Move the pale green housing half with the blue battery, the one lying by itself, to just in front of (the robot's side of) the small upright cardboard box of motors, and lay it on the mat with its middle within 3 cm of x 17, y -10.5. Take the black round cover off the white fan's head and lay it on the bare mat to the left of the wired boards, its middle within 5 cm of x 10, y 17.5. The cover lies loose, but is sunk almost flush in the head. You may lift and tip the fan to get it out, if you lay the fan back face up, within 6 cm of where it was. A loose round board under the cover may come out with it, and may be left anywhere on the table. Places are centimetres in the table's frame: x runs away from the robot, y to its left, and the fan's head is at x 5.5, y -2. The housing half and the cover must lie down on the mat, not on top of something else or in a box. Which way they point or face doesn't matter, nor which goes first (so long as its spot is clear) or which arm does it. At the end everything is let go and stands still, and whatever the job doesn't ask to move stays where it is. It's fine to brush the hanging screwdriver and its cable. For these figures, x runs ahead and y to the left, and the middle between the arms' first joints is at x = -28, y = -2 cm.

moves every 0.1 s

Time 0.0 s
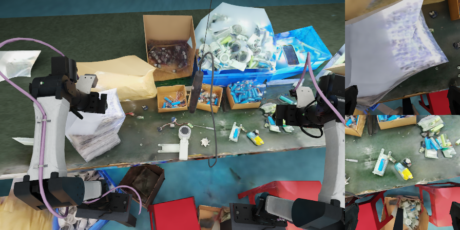C557 R602649346502587549600502492090 L429651358506590543600498492090

R494513504499503500470
R488526509499505500470
R485533511499507500485
R486531514501509500500
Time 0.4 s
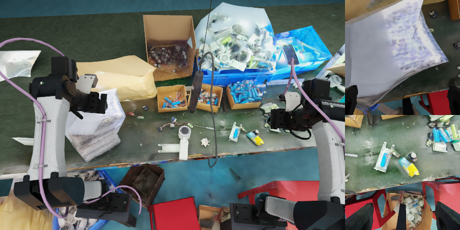C557 R598659347501590543600503491060 L429651358506590543600498492090

R489528518503511499500
R490525518504512499500
R489527519504512499500
R489529520503513499500
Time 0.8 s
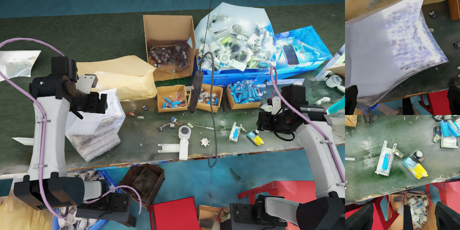C557 R592670351505591542599502484060 L429651358506590543600498492090

R489530519503512499500
R489533520502513499500
R489534520502513499500
R489531520502512499500
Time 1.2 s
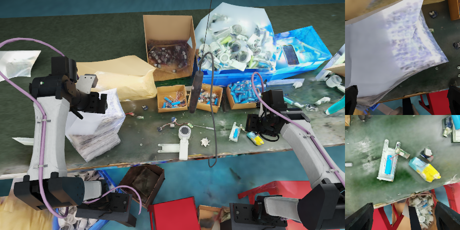C557 R587682354509592539597501476060 L429651358506590543600498492090

R489533519502513499500
R489534518502513499500
R490534517502513499500
R492536516502511499500
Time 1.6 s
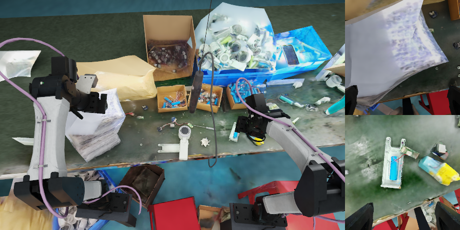C557 R582694358513592536595500467060 L429651358506590543600498492090

R494536515503509499500
R495535513503508499500
R496524511503506499500
R497519510503505499500
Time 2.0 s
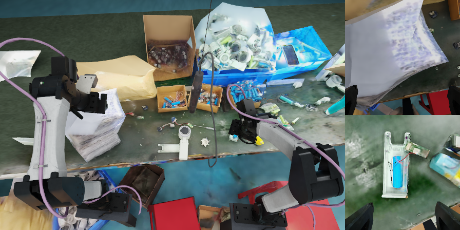C557 R580705360514593535593500462060 L429651358506590543600498492090

R498516509503504499500
R499518506502504499500
R500518504501503498500
R500515503501503498500
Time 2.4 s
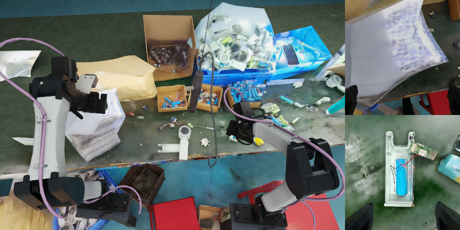C557 R579710362515592535592500460060 L429651358506590543600498492090

R500512503501503498500
R501511502501503498500
R501511502
R501512501
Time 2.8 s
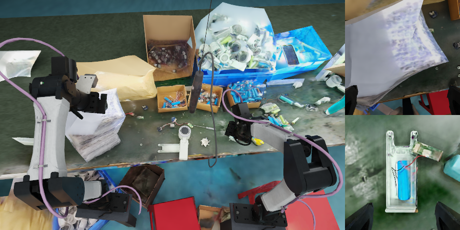C557 R579712363515592536591501459060 L429651358506590543600498492090

R501511501
R501508500
R502505500
R502503499
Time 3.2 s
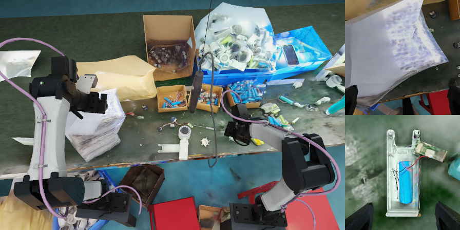C557 R579714363515592536591501459060 L429651358506590543600498492090

R502503498
R502504498
R503504498
R503504498
R503504498
R503504498
R503504498
R502503498
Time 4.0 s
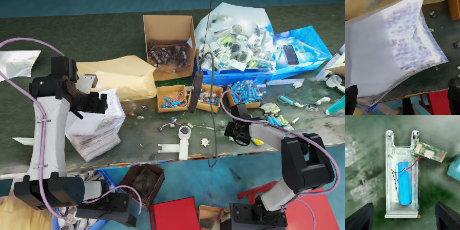C557 R579714363517592536591500458060 L429651358506590543600498492090

R501502498
hold
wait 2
R499503500
R497505500
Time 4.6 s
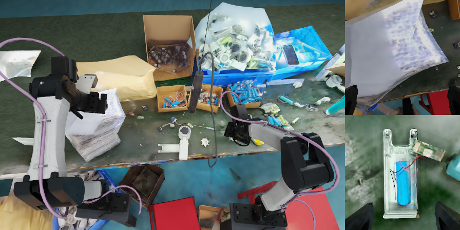C557 R579715363518592536591499458060 L429651358506590543600498492090

R497506500
R497507501
R497507502
R498506502
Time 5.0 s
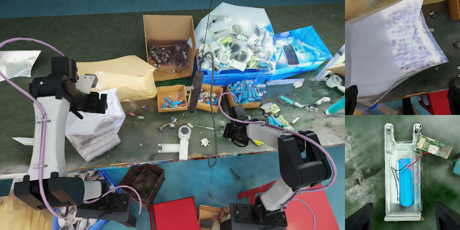C557 R578717363518592535591499458060 L429651358506590543600498492090

R498506501
R499507501
R499506501
R499507502
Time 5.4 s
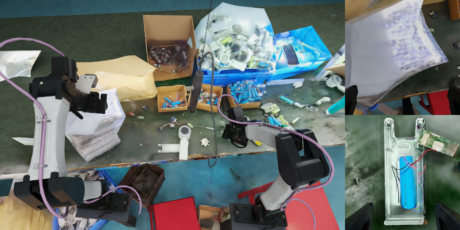C557 R578720363518592535591499458060 L429651358506590543600498492090

R500507502
R500506502
R500507501
R500508501
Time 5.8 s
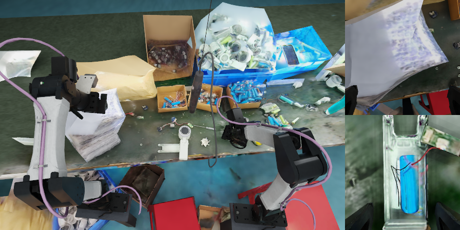C557 R578722363518592536591499458060 L429651358506590543600498492090

R500507502
R500509500
R500512498
R500500500500500500500
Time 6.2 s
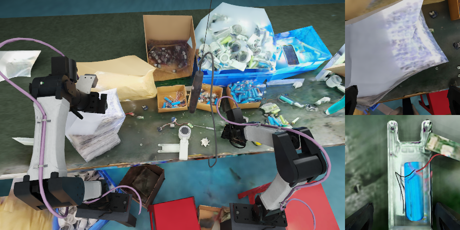C557 R577722365517591539590501457060 L429651358506590543600498492090

R500500500500500500500
hold
hold
R500500499499500500495
R500501499499500500495
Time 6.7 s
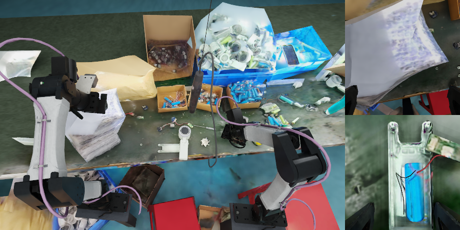C557 R577722365518590539590501457057 L429651358506590543600498492090

R500501499499500500490
R500500499499500500490
R500501499499500500490
R500501499499500500490
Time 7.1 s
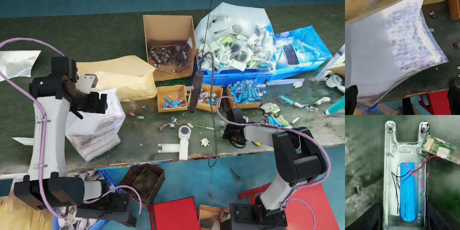C557 R577722365518590539590500457044 L429651358506590543600498492090

R500501499499500501490
R500501499499500501490
R499501499499500501495
R499501499499500501495
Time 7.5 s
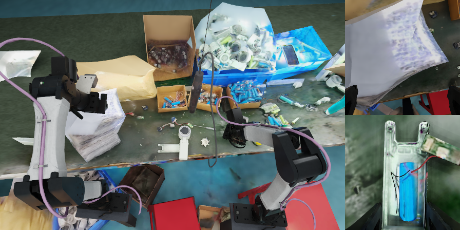C557 R577722365518590539590500457042 L429651358506590543600498492090

R500490499499500501495
R500479499499500501505
R497477500499491500500
R493477503500483501500
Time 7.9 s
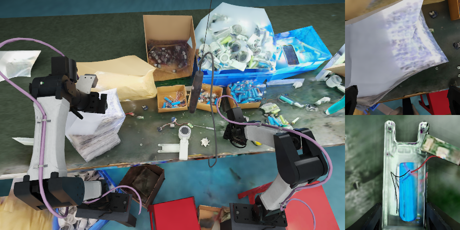C557 R577720364518591537591499459042 L429651358506590543600498492090

R490479507501476501500
R487482508501471502500
R488484509502470502500
R488483510503469502500
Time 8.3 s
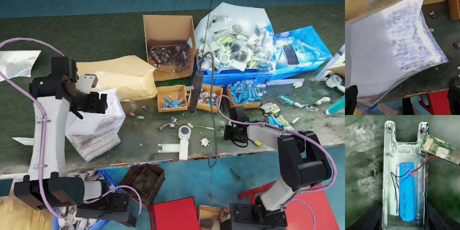C557 R575718364508592538598499482042 L429651358506590543600498492090

R486482511503468502500
R485481511504467502500
R485481513505467503500
R485479515505467503500
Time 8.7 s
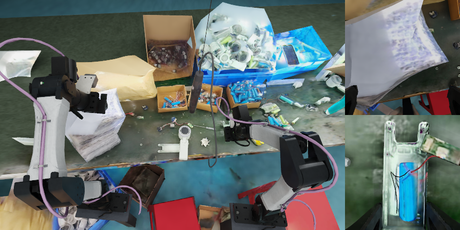C557 R572718364497593537599499510042 L429651358506590543600498492090

R485478516505467503500
R484480515505467503500
R484484512503467503500
R484489509501467503500
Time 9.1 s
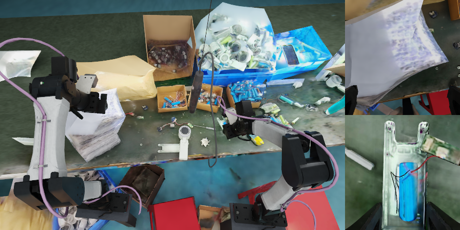C557 R569714368485591538593499538042 L429651358506590543600498492090

R484492508500467503500
R484493507500466503500
R484493507501466503500
R485493507501467504500
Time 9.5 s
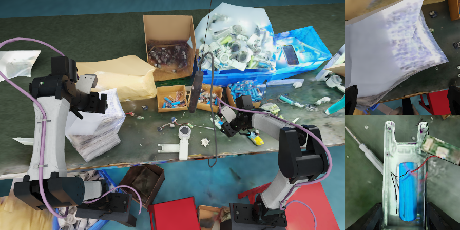C557 R565713371475592531578499563042 L429651358506590543600498492090

R485493507500467504500
R485493507500467504500
R484494506500467504500
R484494504499467505500
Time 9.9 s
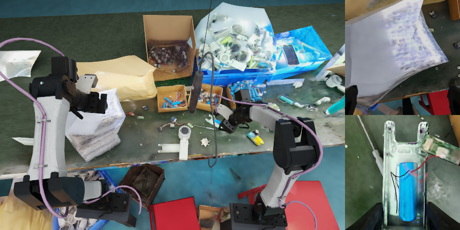C557 R562713374468592523556499583042 L429651358506590543600498492090

R484495503499467505500
R485495503499467505500
R486495502498467505500
R486495501498468505500
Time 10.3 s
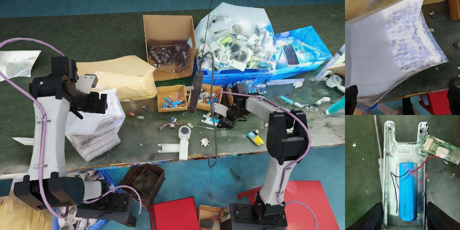C557 R559714379463592513530499595042 L429651358506590543600498492090

R485497501497470506500
R483498499497473506500
R479502503496482506500
R478504505496491506500
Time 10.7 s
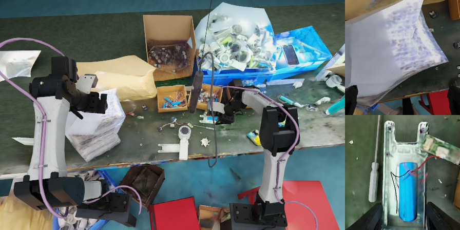C557 R556716383461592505510499600042 L429651358506590543600498492090

R479503504496496506500
R481504503497499506500
R484504503497501506500
R486504504497502506500
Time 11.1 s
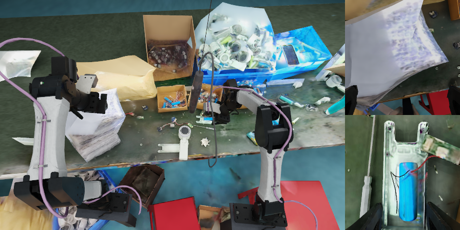C557 R553719385461592503508501600042 L429651358506590543600498492090

R486503505498501506500
R487502504499501506500
R489501502499500505500
R489503501499500505500
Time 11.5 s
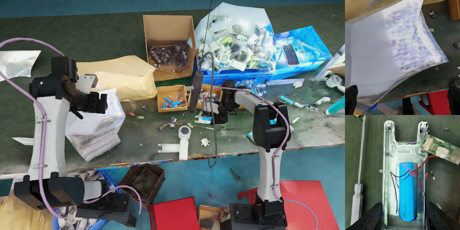C557 R552721386461592504510500600042 L429651358506590543600498492090

R490505499498499505500
R490506498498499505500
R491506497497499505500
R491505496497499505500
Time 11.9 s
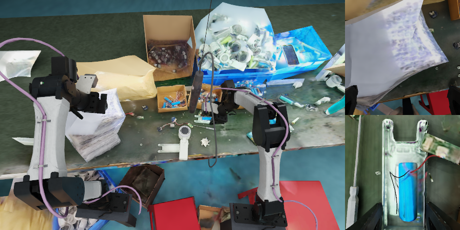C557 R551722387460592504510500600042 L429651358506590543600498492090

R491504495497499505500
R491504495497499505500
R491504495497499505500
R492504494497499505500
R492504494496499504500
R492504494496499504500
R492504494496499504500
R492504494496499504500
R492504494496499504500
R492504494497499504500
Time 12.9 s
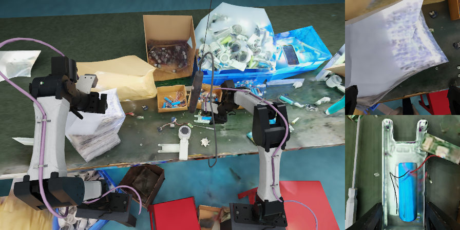C557 R551722387460591505510499599042 L429651358506590543600498492090

R492503495497499504500
R493503495497499504500
R493504495497499504500
R496502496498499503514 L513506497504500500485
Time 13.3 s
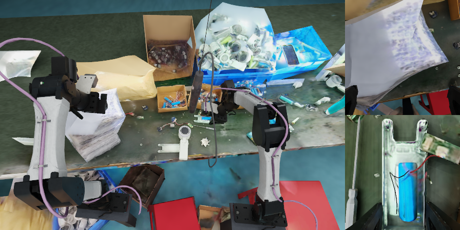C557 R551722387459591505510500599044 L430651358506590543600498492087

R498501497499500501511 L527512494507500500485
R500500497499500500507 L537516491511499499492
R501500497 L525506497511497499500
R504492496 L522503502513494499500
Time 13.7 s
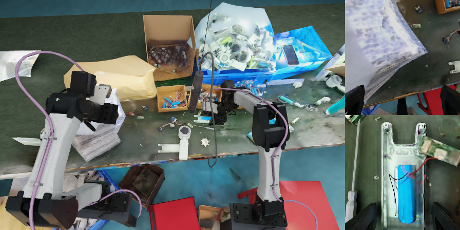C557 R550722387459591505510499599053 L441657353508588548599498487076

R507484496 L525506505514493499500
R509476495 L534513501515495499500
R508475496 L522506502513494499500
R512466496501502500500 L520503505514492498500
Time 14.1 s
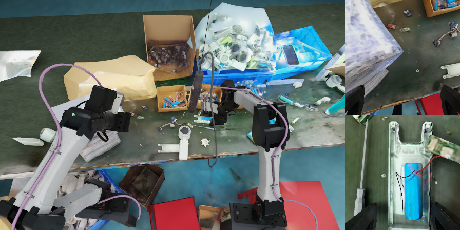C557 R551721385459591502510503599053 L451662351509583555599499485076

R518458494502505500500 L523504506515491498500
R523449491503507500500 L533511501516493498500
R521454493503506500500 L521506503513492498500
R524457489502509500500 L519504506515490497500
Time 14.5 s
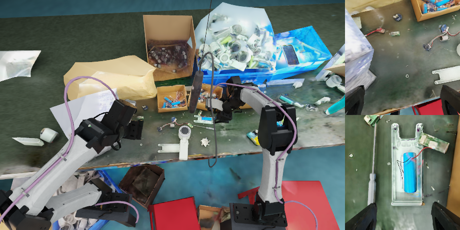C557 R555712385459591506515500599053 L461667349508578562599501485076

R527461484500511500500 L522504506516490496500
R532460478499513499500 L531511501517493497500
R526463485501511499500 L521506503514493496500
R526463485502512500500 L520506506513491496500
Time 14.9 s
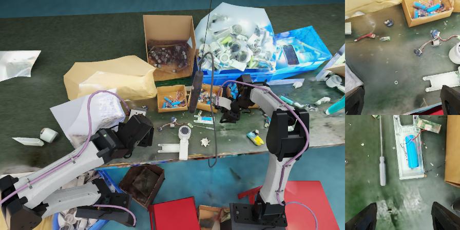C557 R562704381460591509525501597053 L471672347509571570599502486076

R527466482501514500500 L524508506512491496500
R533465477500517500500 L532515501512493497500
R527469484501514500500 L522511502510493497500
R527467484501514500500 L520510503511493496500
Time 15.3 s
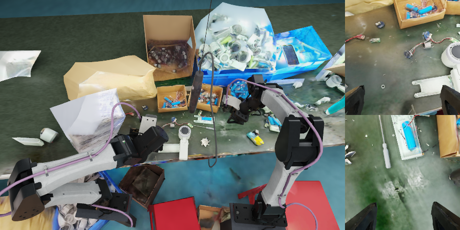C557 R569697376461591515538501593053 L480678346508566574599503487076

R527468481501514500500 L524509503511493496500
R533467475499517500500 L531517500511494497500
R527470479500513500500 L522513501509495497500
R526469480501514500500 L520512501510494496500
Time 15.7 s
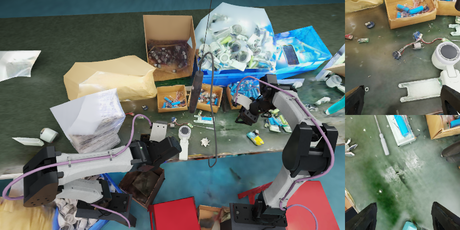C557 R577691372463591520550501587053 L489684345507562578599503488076

R526471477500514500500 L523512501511494496500
R532469473499517500500 L532518499511495497500
R526472479500513500500 L522514500509495497500
R525472478501513500500 L523509501510495495500
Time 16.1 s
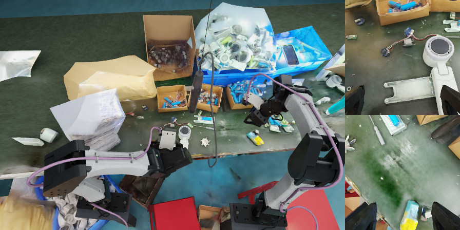C557 R585684368466591524562502579053 L497692343506558581599505490076

R525473476500514500500 L527507501511495494500
R529471473500515500500 L532513499511496496500
R525473477500513499500 L526508500509497496500
R514480483500508499500 L522503501509496495500
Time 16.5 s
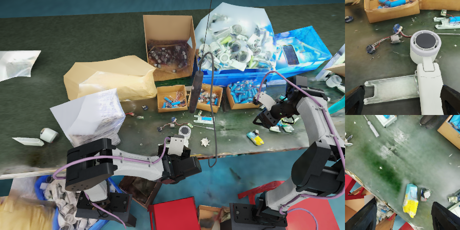C557 R592679363469591528571503570053 L505699342505553584599505490076

R505486489500504500500 L520499502509496494500
R503488492 L520502501509497496500
R503488494 L516503501508497498500
R503487495503502499500 L512501501507497498500
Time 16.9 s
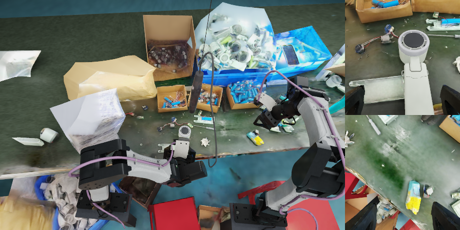C557 R592679362469591527572504569053 L511702341506550587600503491076

R503487495503502499500 L511498502507497498500
R504487495503501499500 L509498501506497498500
R503487495503501499500 L508499501506498499500
R504487495503501499500 L507500501506498499500
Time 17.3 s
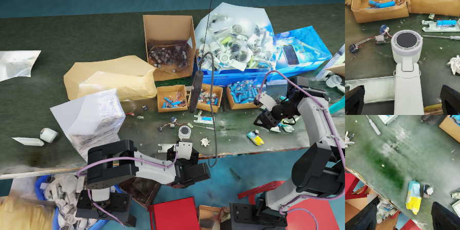C557 R592679362469591527572504569053 L514703341506548588600502492076

R503487495503501499500 L507500501506498499500
R504487495503501499500 L505499501505498499500
R504487495503501499500 L504497501505498499500
R504487495503501499500 L502495502504498500500
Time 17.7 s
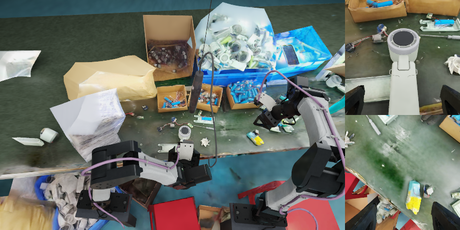C557 R592679362469591527572504569053 L515704341506547588600501492076

R503487495503501499500 L501495502504498500500
R503487495503501499500 L500496501504498500500
R503488496503501499500 L499497501504498501500
R503490497 L499497501504498501500
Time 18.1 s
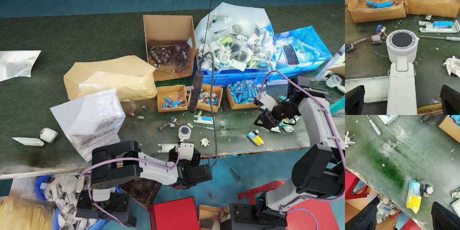C557 R592678361469591527572504569053 L516704341507546588600500492076

R503491497 L499497501504498501500
R503491497 L499497501504498501500
R503491497 L499497501504498502500
R503491497 L499498501504498502500
R503491497 L499498501504499502500
R503492497 L498498501503499502500
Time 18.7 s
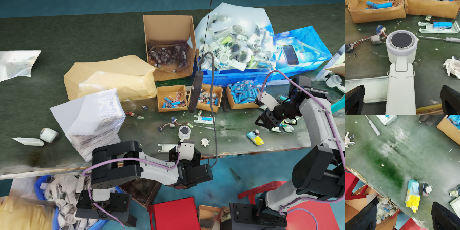C557 R593677361470591529573503568053 L516704341507546589600500493076

R501495498 L498498501503499502500
R501498499 L498498501503499502500
L497498501503499502500
L497498501503499502500
L497498501503499502500
L498498501503499502500
L498498501503499502500
L498498501503499502500
L498498501503499502500
L498498501503499502500
L498498501503499502500
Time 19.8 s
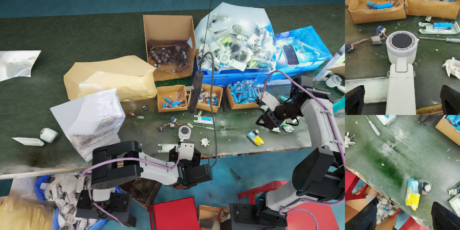C557 R593676360470591529573502568053 L516703341506545589600500493076

L498498501503499502500
L498499500502499502500
hold
hold
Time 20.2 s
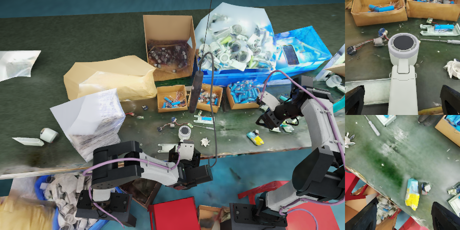C557 R593676360470591529573502568053 L515703341505544590600501494076

hold
hold
hold
hold
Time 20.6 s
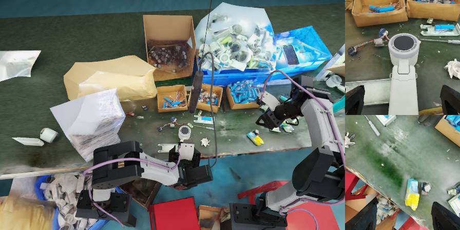C557 R593675360470591529573502568053 L515703341505544590600502494076

hold
hold
L501510507
L502518513
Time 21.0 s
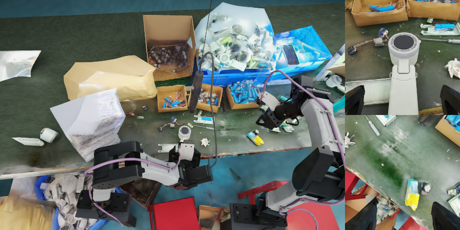C557 R593675360470591529573502568053 L516704341505544590600502494076

L502523516500501499500
L500522516
L499515512
L502513509
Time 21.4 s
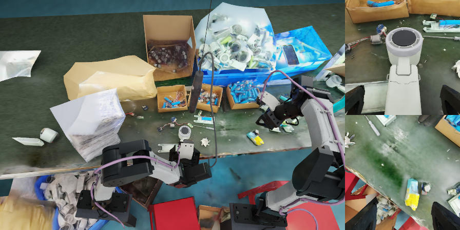C557 R593675360470591529573502568053 L516709345504542591600502494076

L502513507499503499500
L500515506498502500500
L499516506498502501500
L499514506497502500500
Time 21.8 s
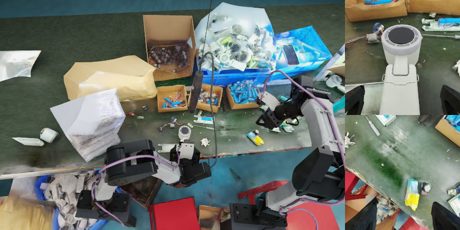C557 R593675360470591529573502568053 L517712347505541591600502494076

L499514506497502500500
L498514505497502500500
L498512504497502500500
L498510502497502500500
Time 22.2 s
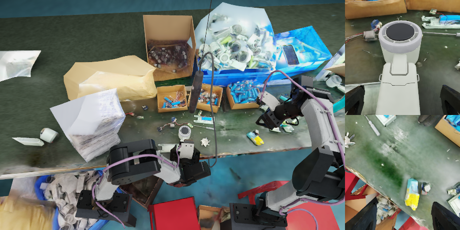C557 R593675360470591529573502568053 L517714348505542591600501494076

L498508502
L497507502
L497507502
L496507502498501501500
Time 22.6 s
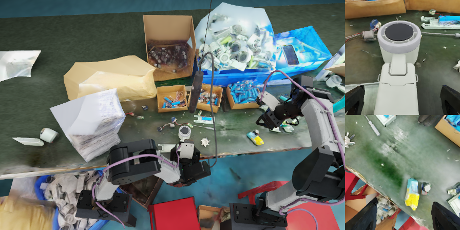C557 R593676361470591529573502568053 L517714348506541591600501493076

L496507502498501501500
L496507502498501501500
L497507502498501501500
L496507502
L497506502
L497506502
L497505502
L497505502
L497505502
L497505502
L497505502
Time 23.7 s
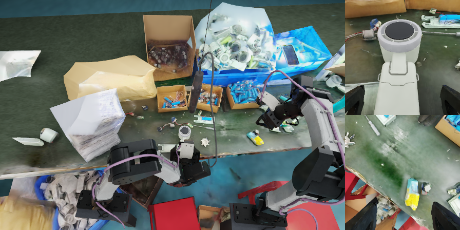C557 R593676361470591529573502568053 L517715348506542591600501493076

L497505502
L498504501
L500503500
hold
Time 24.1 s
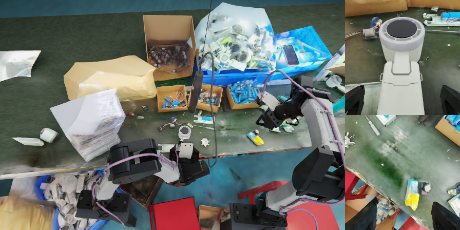C557 R593676361470591529573502568053 L516716348506543590600501493076

hold
hold
L500502499
hold
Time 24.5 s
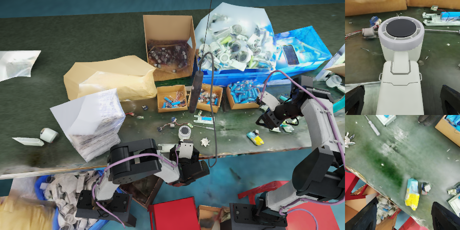C557 R593676361470591529573502568053 L516716348506543590600501493076

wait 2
L499501500499501500493
L499501500499501500493
L500500500500500500486
L501498501500500500486
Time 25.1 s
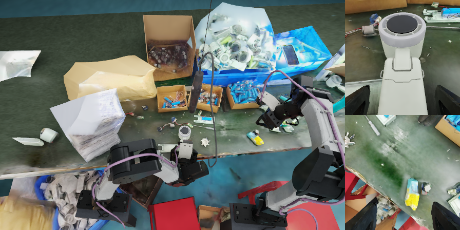C557 R593676361470591529573502568053 L516717348506544590600502492062

L501497501500500499486
L502497501500500499486
L501497501500500499486
L501497501501500499486
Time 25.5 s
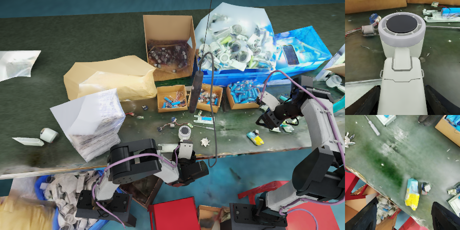C557 R593676361470591529573502568053 L516717348506544590600502492041

L501497501501500499486
L501497501500500499486
L501497501500499499486
L501497501500499499493
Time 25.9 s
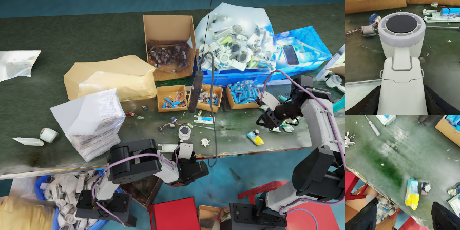C557 R593676361470591529573502568053 L516717348507544590600502492038

L501497501500499499493
L500483501501500503493
L499469501501501507490
L496455502502502513490
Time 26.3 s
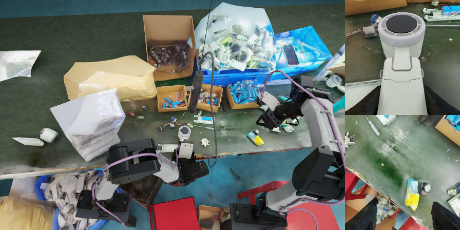C557 R593676361470591529573502568053 L515715348505545589599507491038

L494442503503503517490
L486447507505504519490
L473459510505504522490
L459473513505503524490
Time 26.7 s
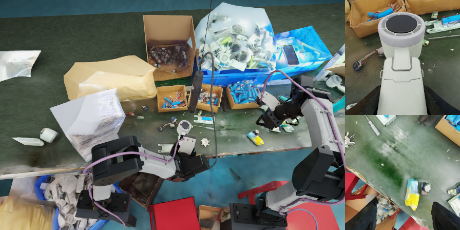C557 R593676361470591529573502568053 L511704349502546589596524485038

L452481515505503524490
L456481515505503520490
L460478515505504517490
L465476516506504514490
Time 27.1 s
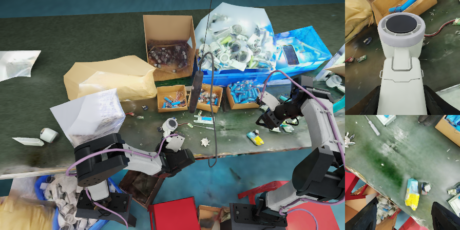C557 R593676361470591529573502568053 L494704352493546589586548482038

L467476516505505512490
L467477517505505514490
L467478517504506515490
L477479514504505512490
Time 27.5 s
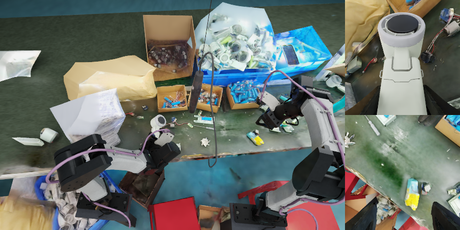C557 R593676361470591529573502568053 L480702356487544589574563479038

L477482514504506512490
L476484515504506513490
L479485514504505510490
L479485515504506512490
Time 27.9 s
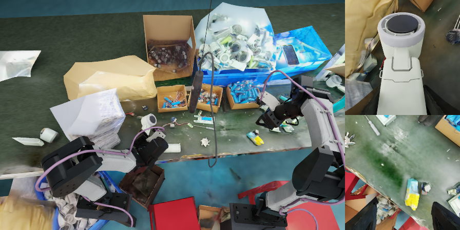C557 R593676361470591529573502568053 L469703359483544588560575474038

L479485517504507514490
L477488517503507517490
L480488517503507519490
L489490516503508519490
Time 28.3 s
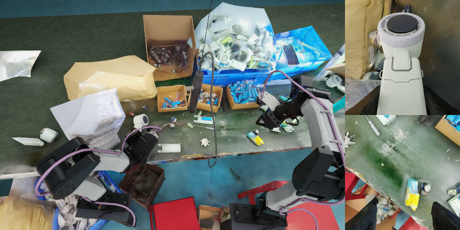C557 R593676361470591529573502568053 L459705362477544587541585467038

L492493515503508519490
L495497514502508520490
L496498513502507520490
L501492513502507519490
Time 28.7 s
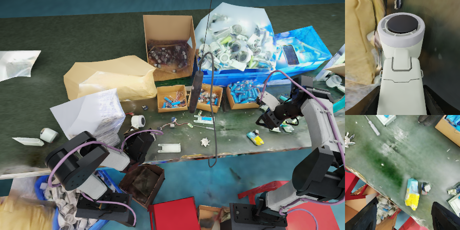C557 R593676361470591529573502568053 L455708365474542587517591462038

L503491510501507520490
L503489508499506522490
L504488507497505524490
L505485507496505525490
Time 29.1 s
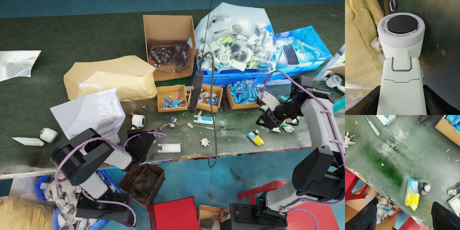C557 R593676361470591529573502568053 L455708366471540587494590457038

L505483507496504525490
L506481507496504525490
L507481506496504525490
L507481505495504526490
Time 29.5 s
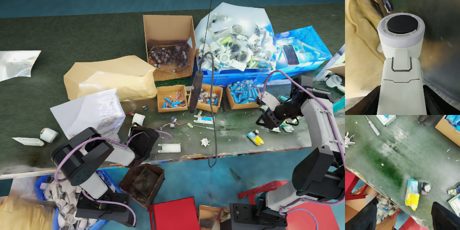C557 R593676361470591529573502568053 L457705368467538586470582452038

L507482505495503526490
L505484504497502519490
L503487503500500511490
L501489502502499505490
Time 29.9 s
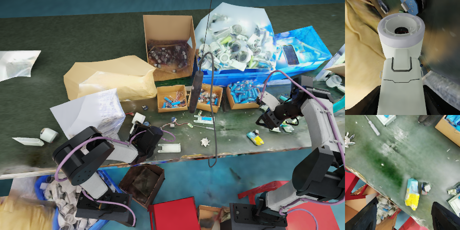C557 R593676361470591529573502568053 L458703369463537585454573448038

L502490502502499503490
L503490502503499501490
L503491502
L503491502503499500490
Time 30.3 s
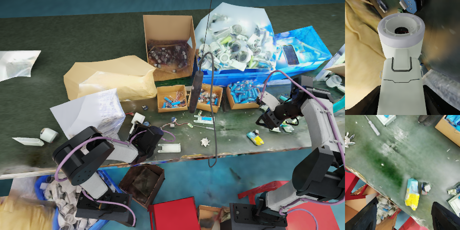C557 R593676361470591529573502568053 L457703369463537585453572448038

L503491502503499500490
L503491502503499500490
L503491502503499500490
L503491502503499500490
L503491502503499500490
L503492502503499499490
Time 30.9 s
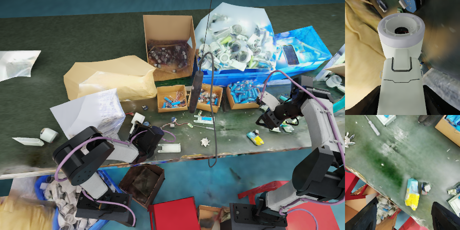C557 R593676361470591529573502568053 L458702369462537585452571448038

L502492502503499498490
L502493502503499498490
L502493502503499498490
L502493503504499497490
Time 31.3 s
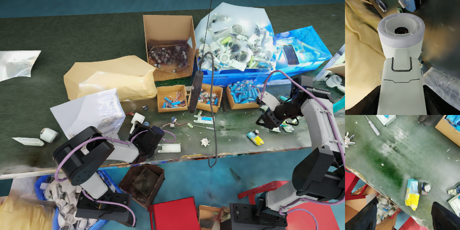C557 R593676361470591529573502568053 L457702368461537585451570448038

L502493503504500497490
L502493503504500497490
L502493503504499497490
L502494502504499497490
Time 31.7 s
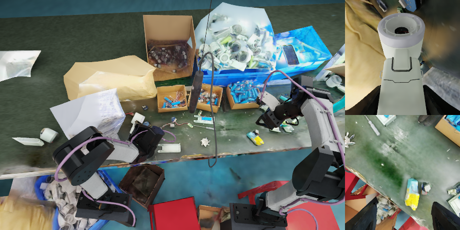C557 R593676361470591529573502568053 L458702368461536585451570448038

L502494502504499497490
L502494502504499497490
L502494502503499496490
L502494503503499496490
L502483503506497489490
L502472503510494482490
L503472503518486463490
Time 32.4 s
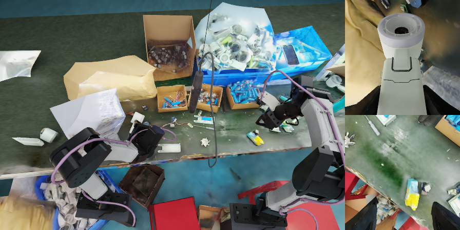C557 R593676361470591529573502568053 L458699368461536585457574449038

L503478503525479447490
L501489502529475436490
L500495500530473431490
L500494501533471427490
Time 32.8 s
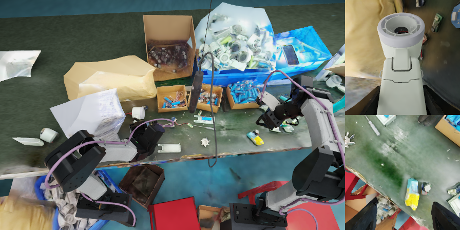C557 R593676361470591529573502568053 L458697369461536585513593466038

L501494501534470425490
L515495496525478438490
L529496491517487452490
L536497489511494465490
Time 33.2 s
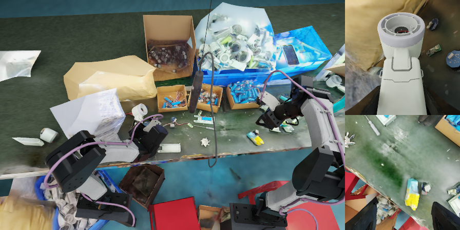C557 R593676361470591529573502568053 L464696367466538586564577491038

L538499487507496472490
L536503486504497475490
L533504486503497479490
L534503486503498479490
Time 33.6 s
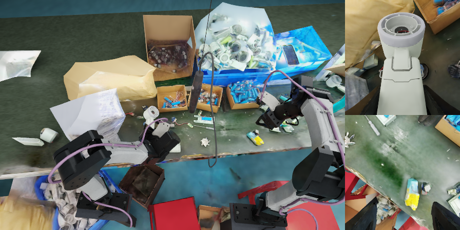C557 R593676361470591529573502568053 L477697363475541588578562493038

L536503486502498478490
L534503486502499480490
L537503486502499479490
L538504486501499479490
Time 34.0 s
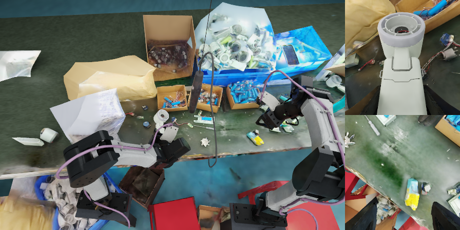C557 R593676361470591529573502568053 L489698358484543589587548493038

L537504487501499480490
L538503487500500479490
L539504486500500478490
L537504486500500480490
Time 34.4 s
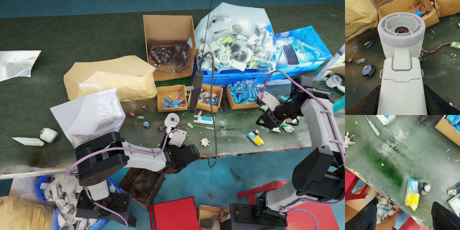C557 R593676361470591529573502568053 L501699354493544589594533491038

L540506486500501479490
L541507486500501477490
L535506489500501479490
L529514492500499481490
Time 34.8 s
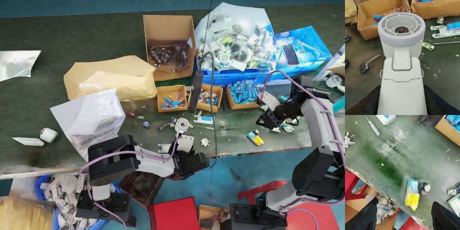C557 R593676361470591529573502568053 L512702349502544590598518489038

L521519496500498483490
L516520498500497486490
L511519499500497488490
L509515500500498489490
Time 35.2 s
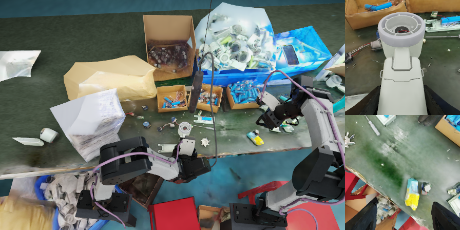C557 R593676361470591529573502568053 L515709349504544590599511491038

L507513500501498490490
L505512500500498491490
L503510500500499493490
L501509499500499495490
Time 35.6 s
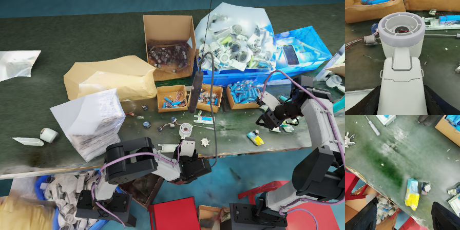C557 R593676361470591529573502568053 L517712349505544590600505492038

L500510499500499496490
L499513499500499497490
L498514499
L498511499
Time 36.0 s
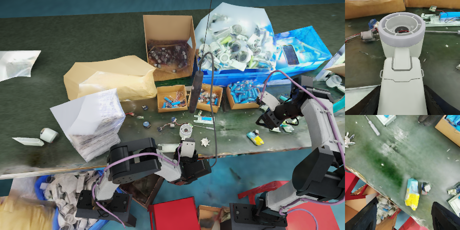C557 R593676361470591529573502568053 L517715349505544590600504492038

L498507499
L498504499
L498503498
L497504498
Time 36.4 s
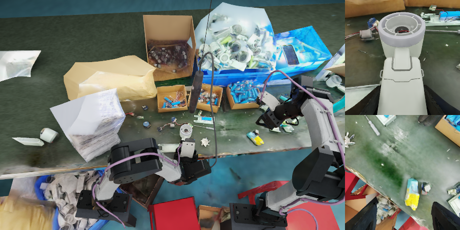C557 R593676361470591529573502568053 L518715349505543590600503493038

L497504498
L497504499
L497504499
L497504499
L497504499
L497504499
L497503499
L498502499
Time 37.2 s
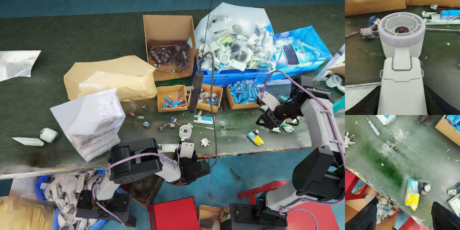C557 R593676361470591529573502568053 L517716349505544590600503493038

hold
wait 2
L500502499
L500504500
L500503500
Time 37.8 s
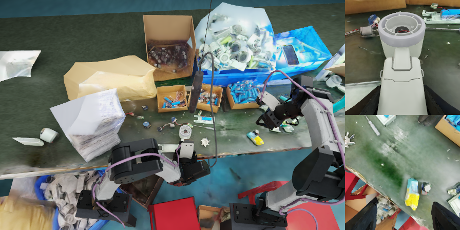C557 R593676361470591529573502568053 L517717349506543590600502493038

L499502500
hold
hold
hold
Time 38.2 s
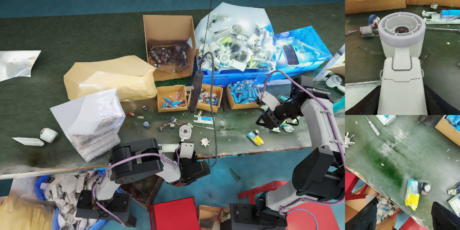C557 R593676361470591529573502568053 L517717349506543590600501493038

hold
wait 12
L499501500500500500534
L499501500500500500534
L500501500500501500522
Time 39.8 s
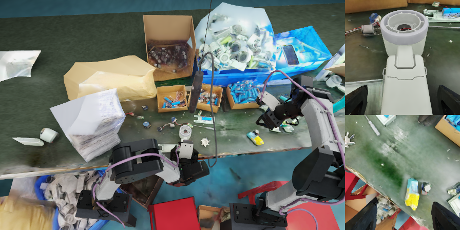C557 R593676361470591529573502568053 L516718348505543590600502493070

L503499501
L503498501
L505497501
L504488497
L504478492
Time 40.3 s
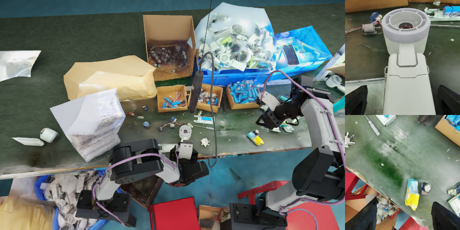C557 R593676361470591529573502568053 L516718348505544590600504493070

L503466485
L504453481
L503443477501499496500
L502440474501498496500
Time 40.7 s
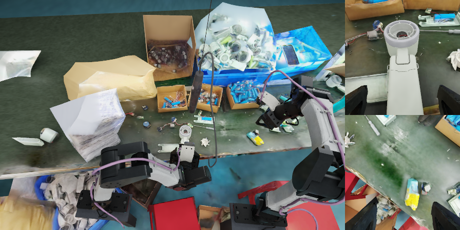C557 R593676361470591529573502568053 L516710342507544589599504490070

L499456482501497498500
L495472491
L493486500500497501500
L495489502
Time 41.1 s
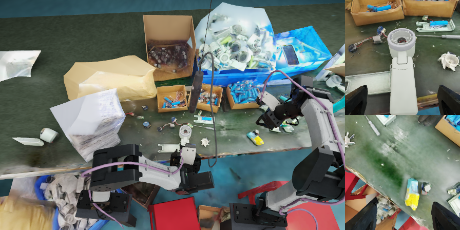C557 R593676361470591529573502568053 L516702336506544589600504491070

L500487502
L502487502501499496500
L503486502501499496500
L503486503501499496500
L503486503501499496500
L503486503501499496500
L503486503501499496500
L504486502501499496500
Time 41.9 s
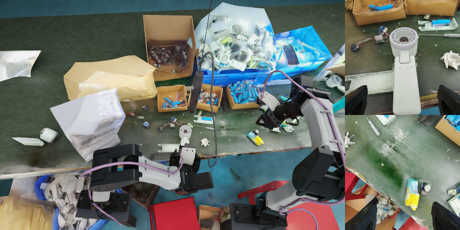C557 R593676361470591529573502568053 L516702336505544589600505491070

L504487502501499496500
L504488502501499496500
L503491502
L502492502
L502492502
L502492502
L502492502
L502492502
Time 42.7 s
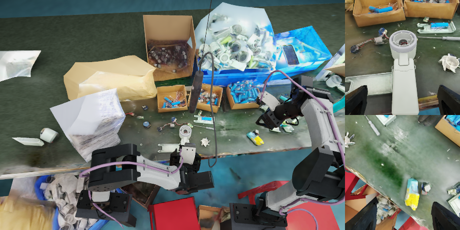C557 R593676361470591529573502568053 L516700336506544590600503492070

L502493502
L502495502
L501498501
L501499501
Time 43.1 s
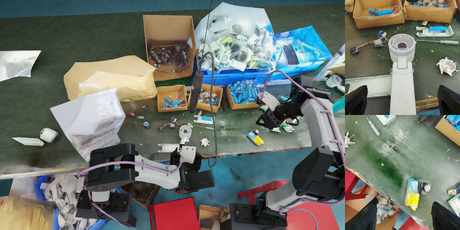C557 R593676361470591529573502568053 L517698337506543590600502492070

hold
hold
hold
hold
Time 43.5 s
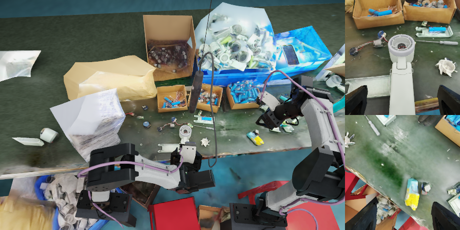C557 R593676361470591529573502568053 L517698337506543590600501492070

hold
hold
hold
hold
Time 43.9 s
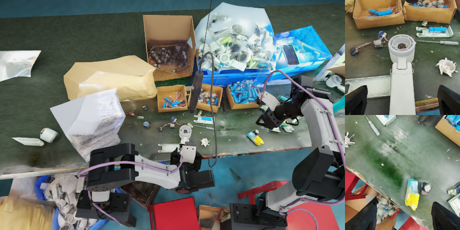C557 R593676361470591529573502568053 L517698337506543590600501492070

hold
hold
hold
hold
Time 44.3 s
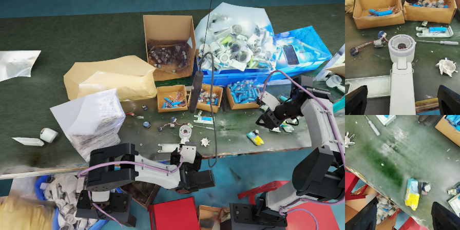C557 R593676361470591529573502568053 L517698337506543590600501492070

hold
hold
hold
hold
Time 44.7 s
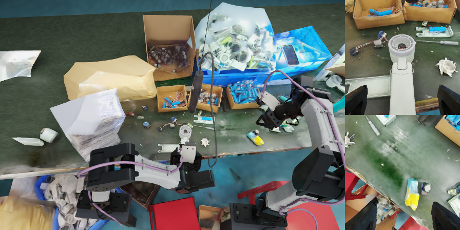C557 R593676361470591529573502568053 L517698337506543590600501492070

done
